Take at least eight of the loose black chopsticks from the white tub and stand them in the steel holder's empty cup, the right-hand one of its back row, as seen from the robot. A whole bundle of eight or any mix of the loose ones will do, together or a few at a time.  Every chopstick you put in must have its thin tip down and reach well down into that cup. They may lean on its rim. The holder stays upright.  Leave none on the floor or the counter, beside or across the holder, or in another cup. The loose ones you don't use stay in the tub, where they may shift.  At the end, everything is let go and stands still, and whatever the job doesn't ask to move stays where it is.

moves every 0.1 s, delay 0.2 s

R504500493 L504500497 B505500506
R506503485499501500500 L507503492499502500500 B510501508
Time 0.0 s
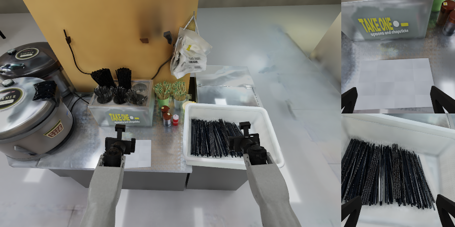C551 R587683365509562578599484501089e579651214 L440686363491564576599514500089e449651213 E500551

R510504480499502500500 L510503490 B515501511
R509506478 L511505488499503500500 B518502512
R507505478499502500500 L510505488 B519502512
R508503479 L510505488499502500500 B520503512
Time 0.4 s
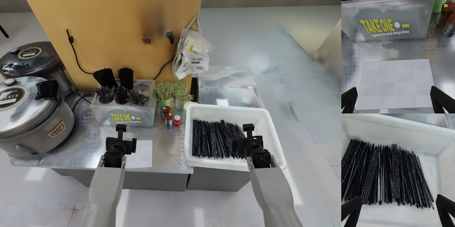C552 R590686355509562578599484501089e581655205 L442689355491564576599514500089e451655205 E500551

R508504479499502500500 L510505488499502500500 B520503512
R507505478 L511505488499503500500 B520503512
R507505478499502500500 L511505488 B520503512
R508505479 L510504488499502500500 B520503512
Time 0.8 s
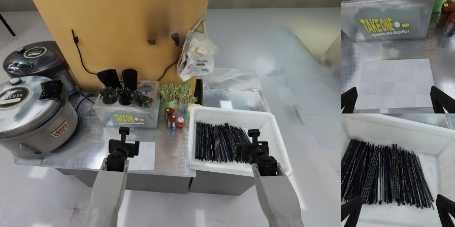C551 R594682352512562578599484498089e581650202 L447685357493564577599514497089e451651206 E500551

R508505478498502500500 L510504487499502500500 B520503512
R507504478498502500500 L511505487499503500500 B520503512
R507504479 L511505487 B520503512
R507505478499502500500 L510505487499502500500 B520503512
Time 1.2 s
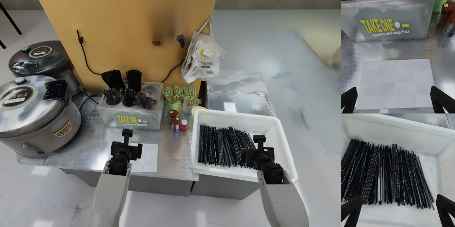C551 R597681343514562577599484495089e581649192 L450684350495564577599514494089e451650200 E500551

R507505478 L509504488500502500500 B520503513
R506505478499502500500 L510505488499503500500 B520503512
R507504478 L511505487 B520502512
R506504478499502500500 L510504487499503500500 B520502512
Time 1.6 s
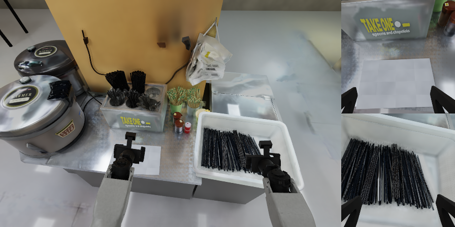C552 R601682338515562577598483494089e582648188 L453685349496564577599514493089e452650198 E500551

R506505477499503500500 L509504487 B519502512
R505505478 L509505487499502500500 B519503512
R504505478499502501500 L509506487499502500500 B519503512
R506505477 L510505487499503500500 B520503512
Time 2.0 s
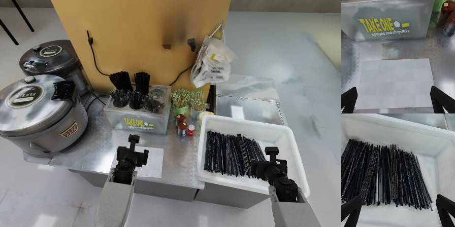C551 R604681331519562576598483489089e579645182 L457684347500564577598514489089e449648197 E500551

R506505477498502501500 L510504486 B520503512
R505505477 L509504486499502500500 B520503512
R504504478499502501500 L508505487499503500500 B520503512
R504504477 L508505487 B520503513
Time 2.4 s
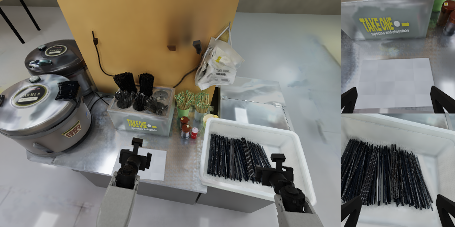C551 R612681320520562576598483488089e584643172 L465684339501564576598514487089e455648189 E500551

R504505477499502500500 L509504487500503500500 B520503513
R504505477498502500500 L510504486 B520503512
R504505477499502500500 L509505486499502501500 B520502512
R505504477499502501500 L509505486499503501500 B520502512
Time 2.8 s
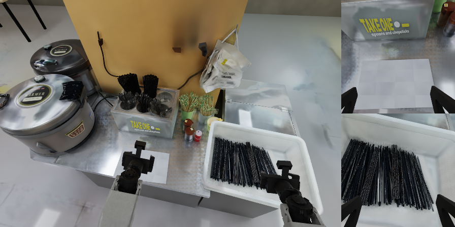C551 R611684314522562575598483486089e579643167 L465687337503564577598514484089e451650187 E500551

R505505476498503501500 L509504486 B520502512
R505505477498503500500 L508504486499502500500 B520503512
R503504477 L508505486499502500500 B520503512
R503504477499502501500 L508504486499503500500 B520503512
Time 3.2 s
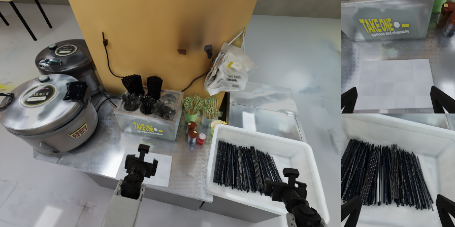C551 R615683311524562575597483483089e579639164 L470686336504564577597514483089e453648187 E500551

R505504476 L508504486499503500500 B520503512
R504505476499502501500 L508504486 B520503512
R503505476 L507505486499502500500 B520503512
R503505476499502500500 L509504486499503500500 B520502512
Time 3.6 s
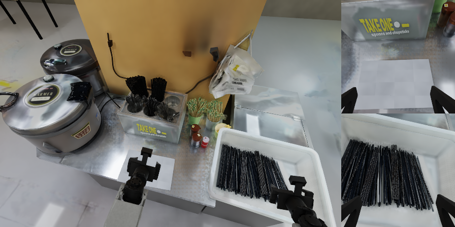C551 R622687303526562574597483481089e581640159 L477690333507564576597514480089e456652184 E500551

R503504477499502500500 L508504486499503501500 B520502512
R503504477499503501500 L508504485499503501500 B520502512
R504504476498502501500 L507505485 B520503512
R504504476498502501500 L507505485499503500500 B520503512
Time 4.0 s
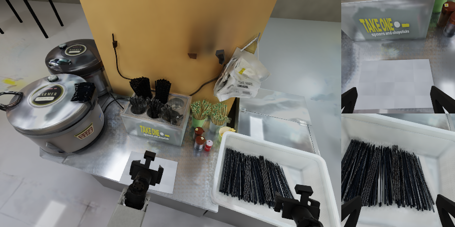C551 R621685293527562574596483478089e576634150 L478688326509564576596514477089e453648178 E500551

R503504476499502500500 L508504486 B520503512
R503504476 L507504485499503500500 B520503512
R502505476499502501500 L508504485 B520502512
R504504476498503501500 L507504485499503501500 B520502512
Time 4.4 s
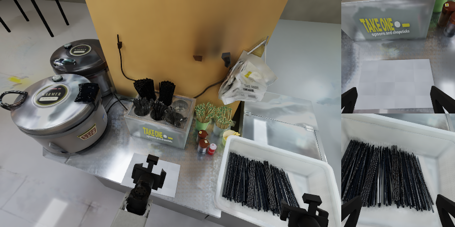C551 R620683284530561573595483475089e569628144 L478686323512564576596514474089e448645176 E500551

R503503476499503501500 L508505485499503501500 B520502512
R502503476 L507504485 B520503512
R503504475498502500500 L506505485499502500500 B520503512
R503505475498502500500 L507504484499503500500 B520503512
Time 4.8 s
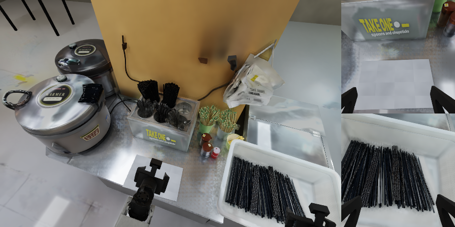C552 R624688279531561573595484474089e570630140 L482691319512564576595514473089e450650172 E500551

R502504477499502501500 L508504484499503500500 B520503512
R502504476499503501500 L507504484 B520502512
R502504475499503501500 L507505484499503500500 B520502512
R501503475 L507504485499503500500 B520502512
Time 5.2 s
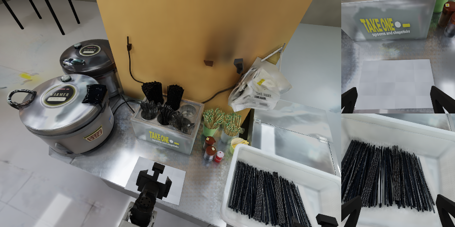C551 R626685268533562571594483471089e568621133 L486687313514564575594514470089e450644167 E500551

R502503475498502500500 L506504485499503501500 B520502512
R502503475 L506504485 B520503512
R502504476499502501500 L508504484499503500500 B520503512
R501504483 L504505488 B515502509
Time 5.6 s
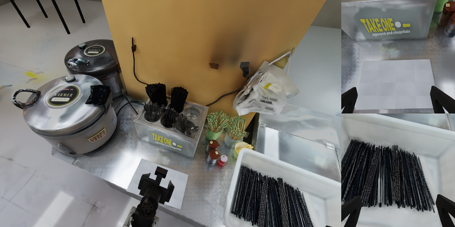C551 R629682262534562571594483469089e567614130 L489685310516564575594514468089e451640165 E500551

R499504491 L500504492 B510502505
R497503496 L499504495 B506501502
R497503497 L500504495
R497503497 L500504495
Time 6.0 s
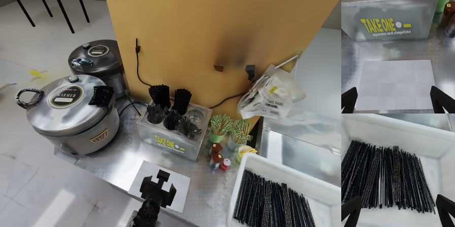C551 R631681263535562570593483467089e566610133 L492683313517564575593514466089e451638169 E500551

R497503498 L499504495
R498502498 L499504496
R499502498 L500502498
R500501498
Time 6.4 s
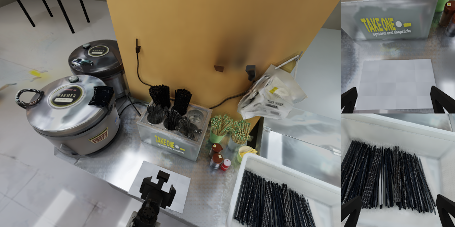C551 R631681262536562570593484467089e565610133 L492684312518565574593514466089e450638169 E500551

R499501499
hold
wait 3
R498505503499501500465
R496511505498501501465
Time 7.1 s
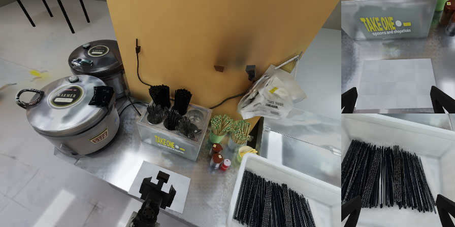C551 R631681262536562570593484467089e565611133 L492684312518565574593514465089e450638169 E500551

R490525512496502504478
R487536519495503506500
R483545524493504507500
R482547526493504508500
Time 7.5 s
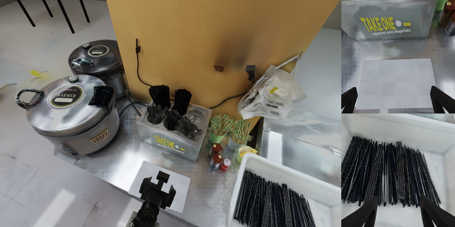C551 R627690265534568565593486466053e564615138 L492684312518565574593514465089e450638169 E500551

R484550524492505509500e506531534
R485551523491505509500e510530535
R487552520490504510500
R492550520490505510500
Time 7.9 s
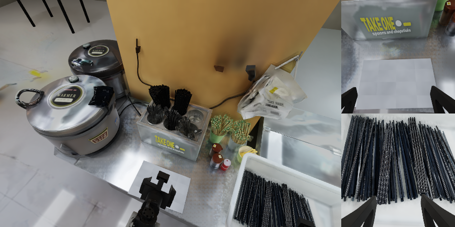C551 R619710272528579554592494461053e564627150 L492684312518565574593514465089e450638169 E500551

R496544516491505508500
R496539513493504506500e515517528
R499526508497502503500e520509514
R503516504
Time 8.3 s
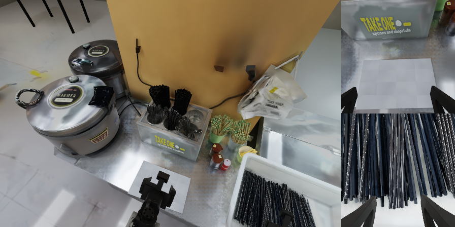C551 R616728278522588542589500454053e566635162 L492684312518565574593514465089e450638169 E500551

R508507500
R505502501
R503499502
R503498503
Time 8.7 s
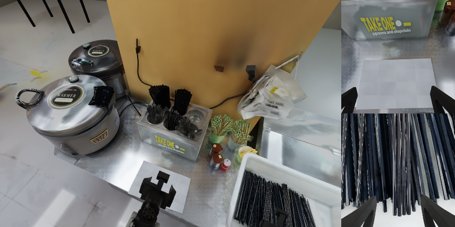C551 R615734277520590540589500455053e569637164 L492684312518565574593514465089e450638169 E500551

R503498503
R503499502
R502499502
hold
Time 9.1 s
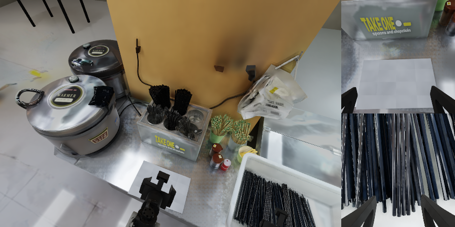C551 R615734277520589540589500455053e569637165 L492684312518565574593514465089e450638169 E500551

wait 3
R501502502
R503503504
R503503505
R503503506e514501503
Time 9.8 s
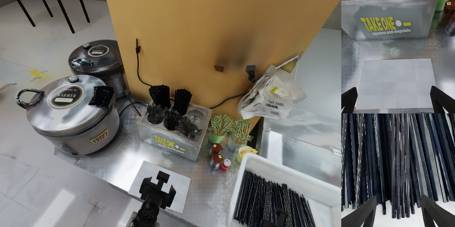C551 R616734278520589540589500455053e571637165 L492684312518565574593514465089e450638169 E500551

R502504506e516501503
R504504505
R503504506
R501505506
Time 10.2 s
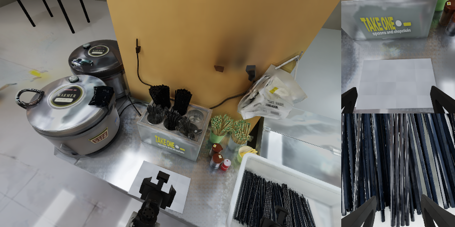C551 R617735280521589540589500455053e574638167 L492684312518565574593514465089e450638169 E500551

R501504506
R501504505e509501504
R501505505e510501504
R502505505
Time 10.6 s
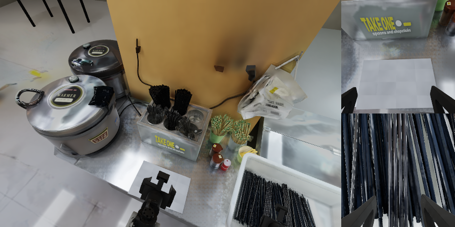C551 R618736282521589540589500454053e576639169 L492684312518565574593514465089e450638169 E500551

R502506504
R501506504501499501500
R501506503
R500507502
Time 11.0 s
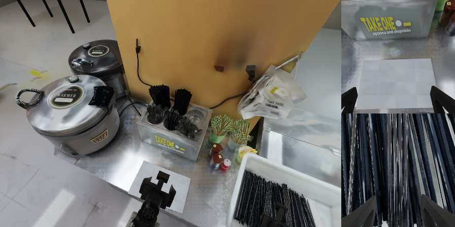C551 R620739284521589541589500455053e578639170 L492684312518565574593514465089e450638169 E500551

R499508502
R497507502
R497507501
R498507500
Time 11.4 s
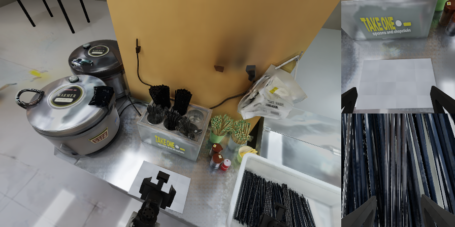C551 R620741284521589541589500455053e579640172 L492684312518565574593514465089e450638169 E500551

R498508500
R498509500
R498508501
R498509500
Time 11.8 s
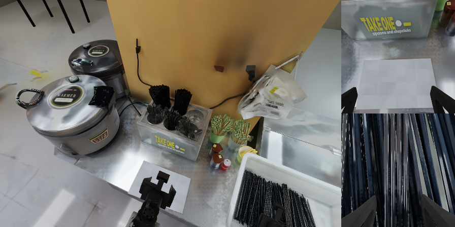C551 R620743285520589541589501455053e579640173 L492684312518565574593514465089e450638169 E500551

R500500500500500500500
R500500500
R499501499
R498502499
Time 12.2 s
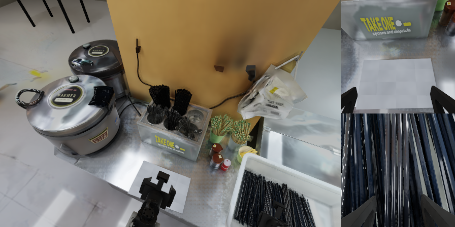C551 R621743287521588543589501455053e579641174 L492684312518565574593514465089e450638169 E500551

R498502498500500500460
R498502498500500500460
R499502498499500500460
R498502497499500500478
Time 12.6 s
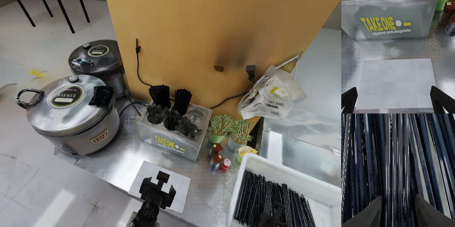C551 R621743287521588544589501455023e579641174 L492684312518565574593514465089e450638169 E500551

R499501498500500500478
R500501498500500500478
R500495499
R499490500
R495477502501500499490
R492465504503500499490
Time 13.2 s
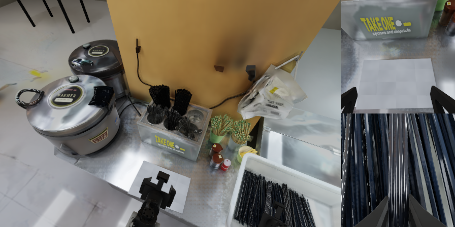C551 R621743286521588542589500455023e579640173 L492684312518565574593514465089e450638169 E500551

R483460512507500498490
R476462516509500497490
R477474515508500498490
R477484512506500499490
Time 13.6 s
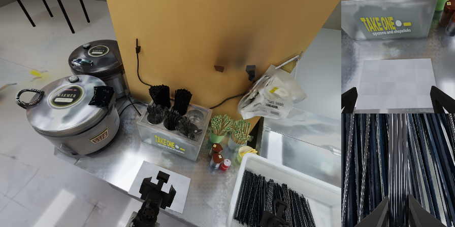C551 R618730289525585547589499455023e576639169 L492684312518565574593514465089e450638169 E500551

R489492507503500499490
R497494503e503499498
R501496502e506499498
R502496502
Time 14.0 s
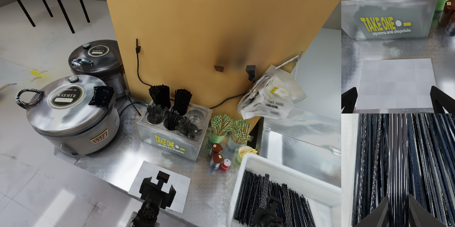C551 R610727291525583550589500455023e572638168 L492684312518565574593514465089e450638169 E500551

R501496503
R500496503
R500497502
hold
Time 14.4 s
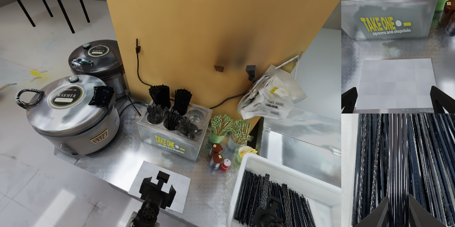C551 R610726292525582551589500455023e573638167 L492684312518565574593514465089e450638169 E500551

hold
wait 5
R500494504501496499490
R499489507501492498490
R500475515502484494490
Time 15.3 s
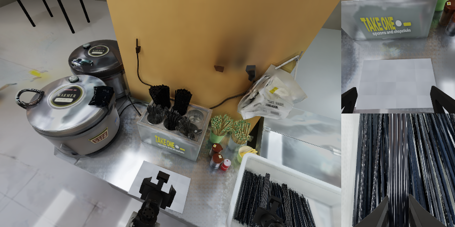C551 R610725292525582552590501456023e575638167 L492684312518565574593514465089e450638169 E500551

R501479513501486494490
R501474517503483494490
R503481511502487495490
R498474517503483493490
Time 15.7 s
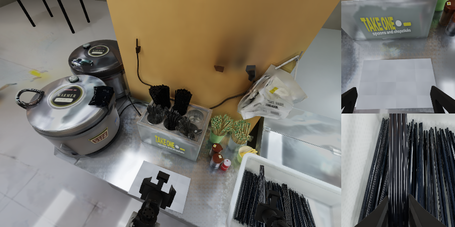C551 R610717298520579559596495474023e586636165 L492684312518565574593514465089e450638169 E500551

R499477517502485492490
R496471523504482491490
R498475519503484492490
R496468526505482490490
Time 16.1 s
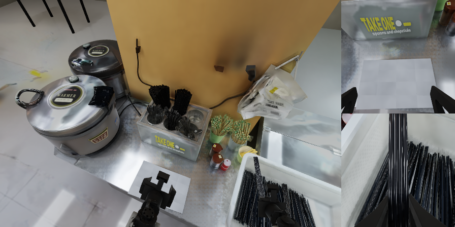C551 R608708304513575565599487496023e599633166 L492684312518565574593514465089e450638169 E500551

R496474523504485491490
R494468529506483490490
R495473524505486491490
R492468531506483489490
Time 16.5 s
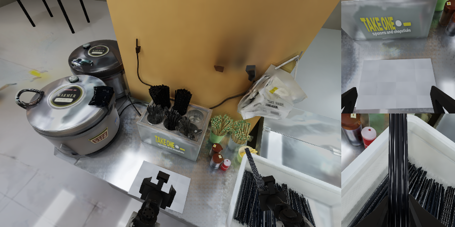C551 R605698312506570571595475517023e613629170 L492684312518565574593514465089e450638169 E500551

R494476525504488491490
R492468533506485489490
R496475525505489491490
R491471530506486489490
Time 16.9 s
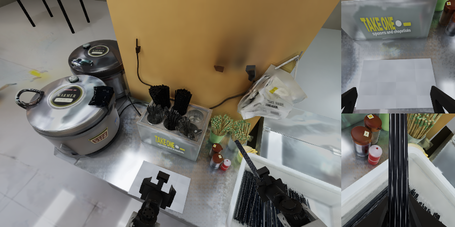C551 R602689320500566575588463532023e624627177 L492684312518565574593514465089e450638169 E500551

R489467536507484486490
R485464541507482485490
R490461543508485485490
R494463541508487485490
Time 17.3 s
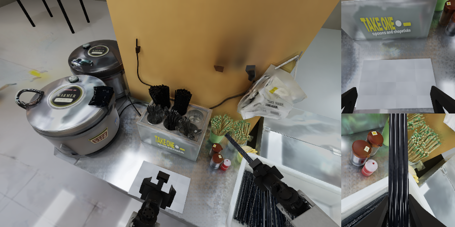C551 R594679332492562578570447549023e636623189 L492684312518565574593514465089e450638169 E500551

R490468537507488486490
R488472535506489487490
R490472535506490487490
R492473536506491487490
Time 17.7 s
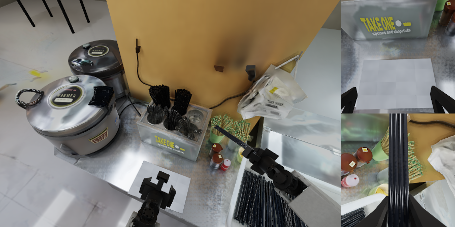C551 R590667345488556582549431554023e644620204 L492684312518565574593514465089e450638169 E500551

R493472536507491487490
R492472536507491487490
R491473535506491487490
R491473537506492487490
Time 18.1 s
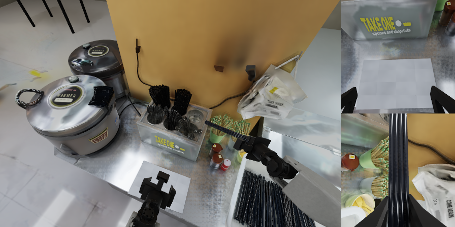C551 R584660356486553583527421555023e647618218 L492684312518565574593514465089e450638169 E500551

R490473537506492487490
R488473538506491486490
R488473538506491485490
R487473540507491485490
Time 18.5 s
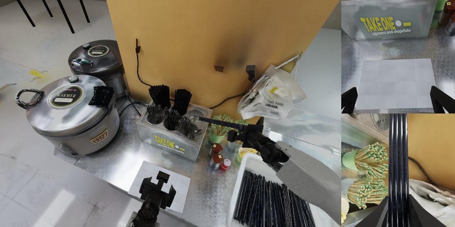C551 R579654367484552584505416554023e647616231 L492684312518565574593514465089e450638169 E500551

R485472542507491484490
R485473540506491485490
R488479529505495490490
R487479530505495490490
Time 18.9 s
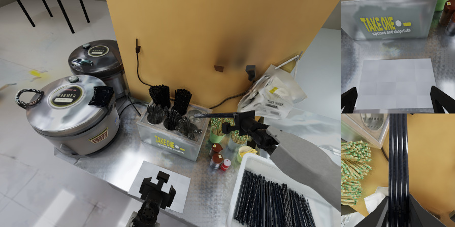C551 R574647379484551584478415548023e646613244 L492684312518565574593514465089e450638169 E500551

R483481534504492485490
R478481539504490483490
R485479532505494489490
R485477534505493488490
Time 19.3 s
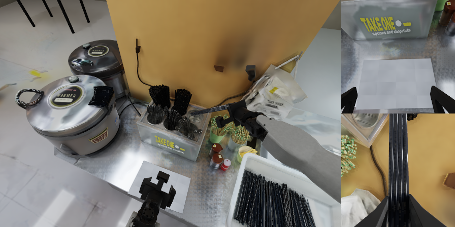C551 R568644389484552584457420541023e642611256 L492684312518565574593514465089e450638169 E500551

R480483536504490482490
R477486541503489479490
R481483532504493487490
R481481534504493486490
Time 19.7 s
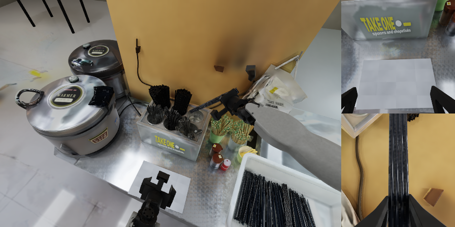C551 R562641401486553583434432532023e636608268 L492684312518565574593514465089e450638169 E500551

R477489537503489479490
R484493531501493484490
R478489533502491483490
R473495537501487475490
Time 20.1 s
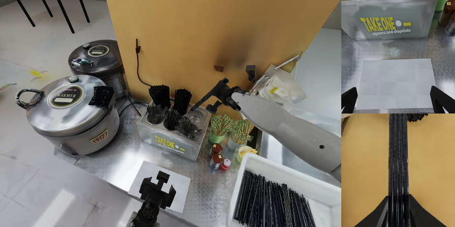C551 R556640412489556582417450523023e628604281 L492684312518565574593514465089e450638169 E500551

R471502545499485468490
R470500540499486474490
R473500533499488479490
R481498522500492486490
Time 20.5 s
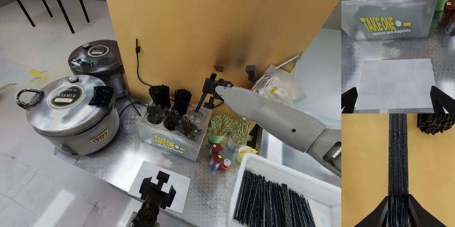C551 R548645424495562578401485505023e617599293 L492684312518565574593514465089e450638169 E500551

R487498514500495491490
R494498507500498496490
R499496505
R500496504
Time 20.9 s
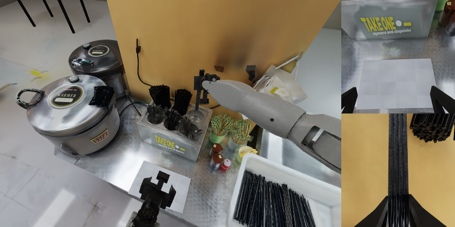C551 R541646428496564577400499496023e608595301 L492684312518565574593514466089e450638169 E500551

R500495504
R500495503
R500495503
R500496503
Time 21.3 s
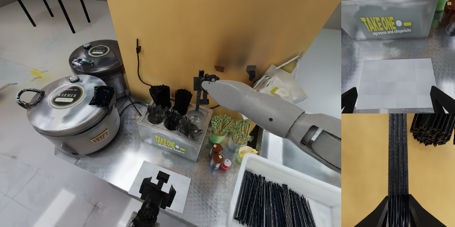C551 R541646428496564577400499496023e608595301 L492684312518565574593514465089e450638169 E500551

R500497503
R500498502
hold
hold
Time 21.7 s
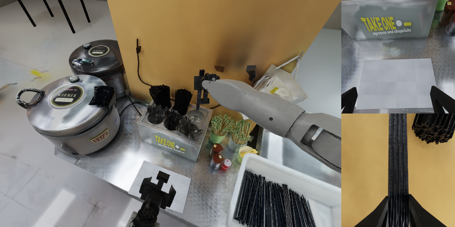C551 R542645429497564577400500496023e608595301 L492684312518565574593514465089e450638169 E500551

hold
R499502496
R499505493
R500518491
R497528489
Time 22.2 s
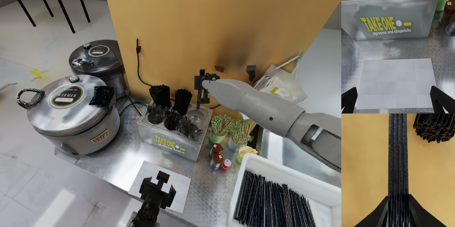C551 R542644429498563578400500497023e608595301 L492684312518565574593514465089e450638169 E500551

R500544489
R499553491
R500556492
R496554491
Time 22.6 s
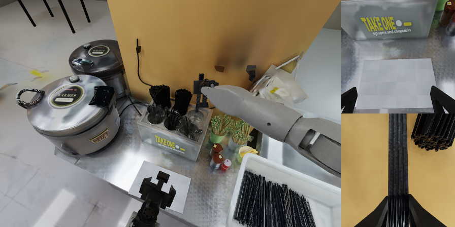C551 R543655428498562578400500497023e606599299 L492684312518565574593514465089e450638169 E500551

R496549492
R496545493
R495537494
R496530495
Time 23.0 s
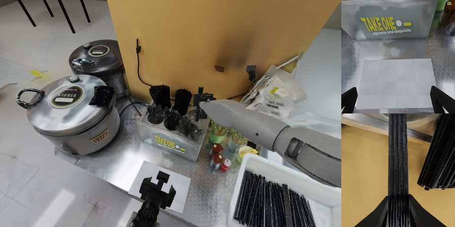C551 R543675425498563578400500497023e601605297 L492684312518565574593514465089e450638169 E500551

R497520496
R497514497
R498508497
R498505498
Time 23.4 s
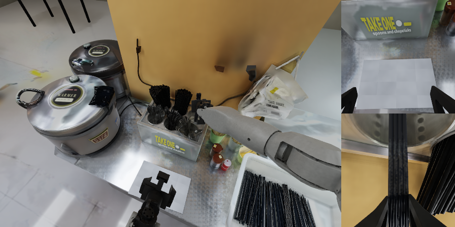C551 R542683424498563577400500497023e597608296 L492684312518565574593514465089e450638169 E500551

R499504498
R499504497
R497504497
R498504497
R499502498
R499501499
hold
R500501500500499500525
R500501500500499500525
R500500500500500500523
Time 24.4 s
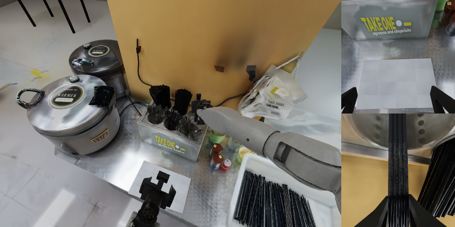C551 R542683424497563578400499497024e596608296 L492684312518565574593514465089e450638169 E500551

R501501499500500500505
R500500500
hold
hold
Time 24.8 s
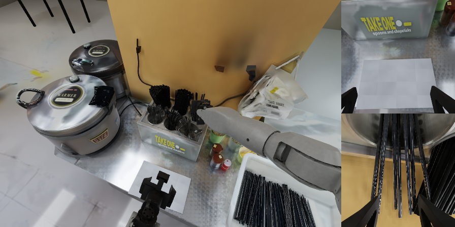C551 R542683424497563578400499496047e596608296 L492684312518565574593514465089e450638169 E500551

R501497496
R500494493
R500487484
R505482477
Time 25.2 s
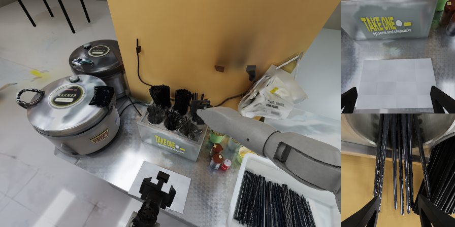C551 R541681424496562578400499496047e599608295 L492684312518565574593514465089e450638169 E500551

R507476469
R509473466
R507474466
R505476468
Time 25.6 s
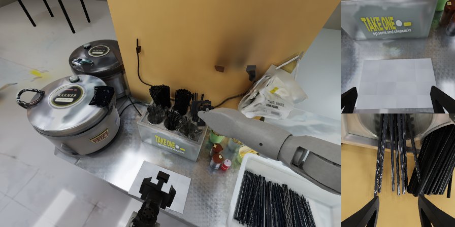C551 R541672413497562578400500496047e609607291 L492684312518565574593514465089e450638169 E500551

R504483477
R503489485
R503496493
R502500497
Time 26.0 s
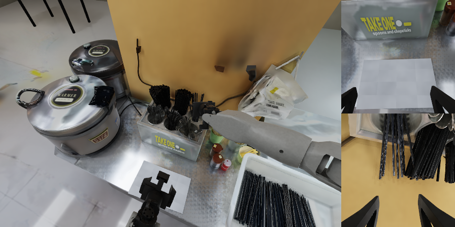C551 R541663404496562579400499495047e619606287 L492684312518565574593514465089e450638169 E500551

R503502498
R502503498
R502502499
R502502499
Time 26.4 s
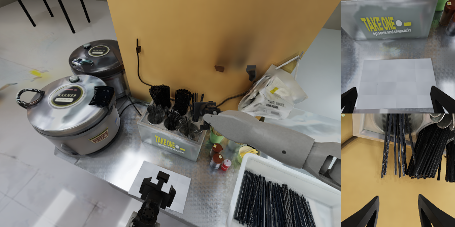C551 R542664403496562578400499496047e620605287 L492684312518565574593514465089e450638169 E500551

hold
hold
hold
hold
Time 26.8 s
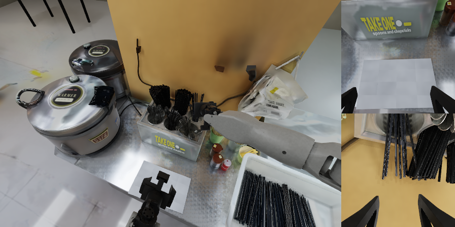C551 R542664403497562578400500496047e620605287 L492684312518565574593514465089e450638169 E500551

hold
hold
hold
hold
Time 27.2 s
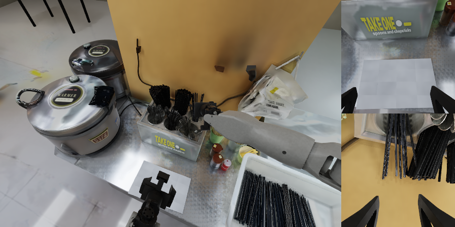C551 R542664403497562578400499496047e620605287 L492684312518565574593514465089e450638169 E500551

hold
hold
hold
hold
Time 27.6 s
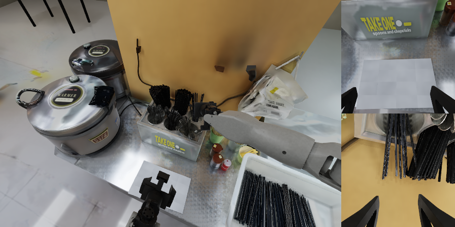C551 R542664403497562578400499496047e620605287 L492684312518565574593514465089e450638169 E500551

hold
hold
hold
hold
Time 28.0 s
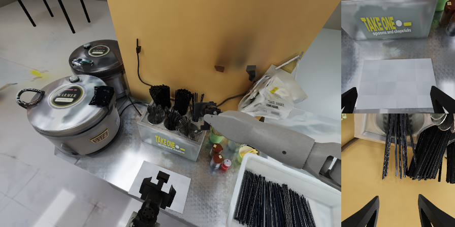C551 R542664403497562578400499496047e620605287 L492684312518565574593514465089e450638169 E500551

done
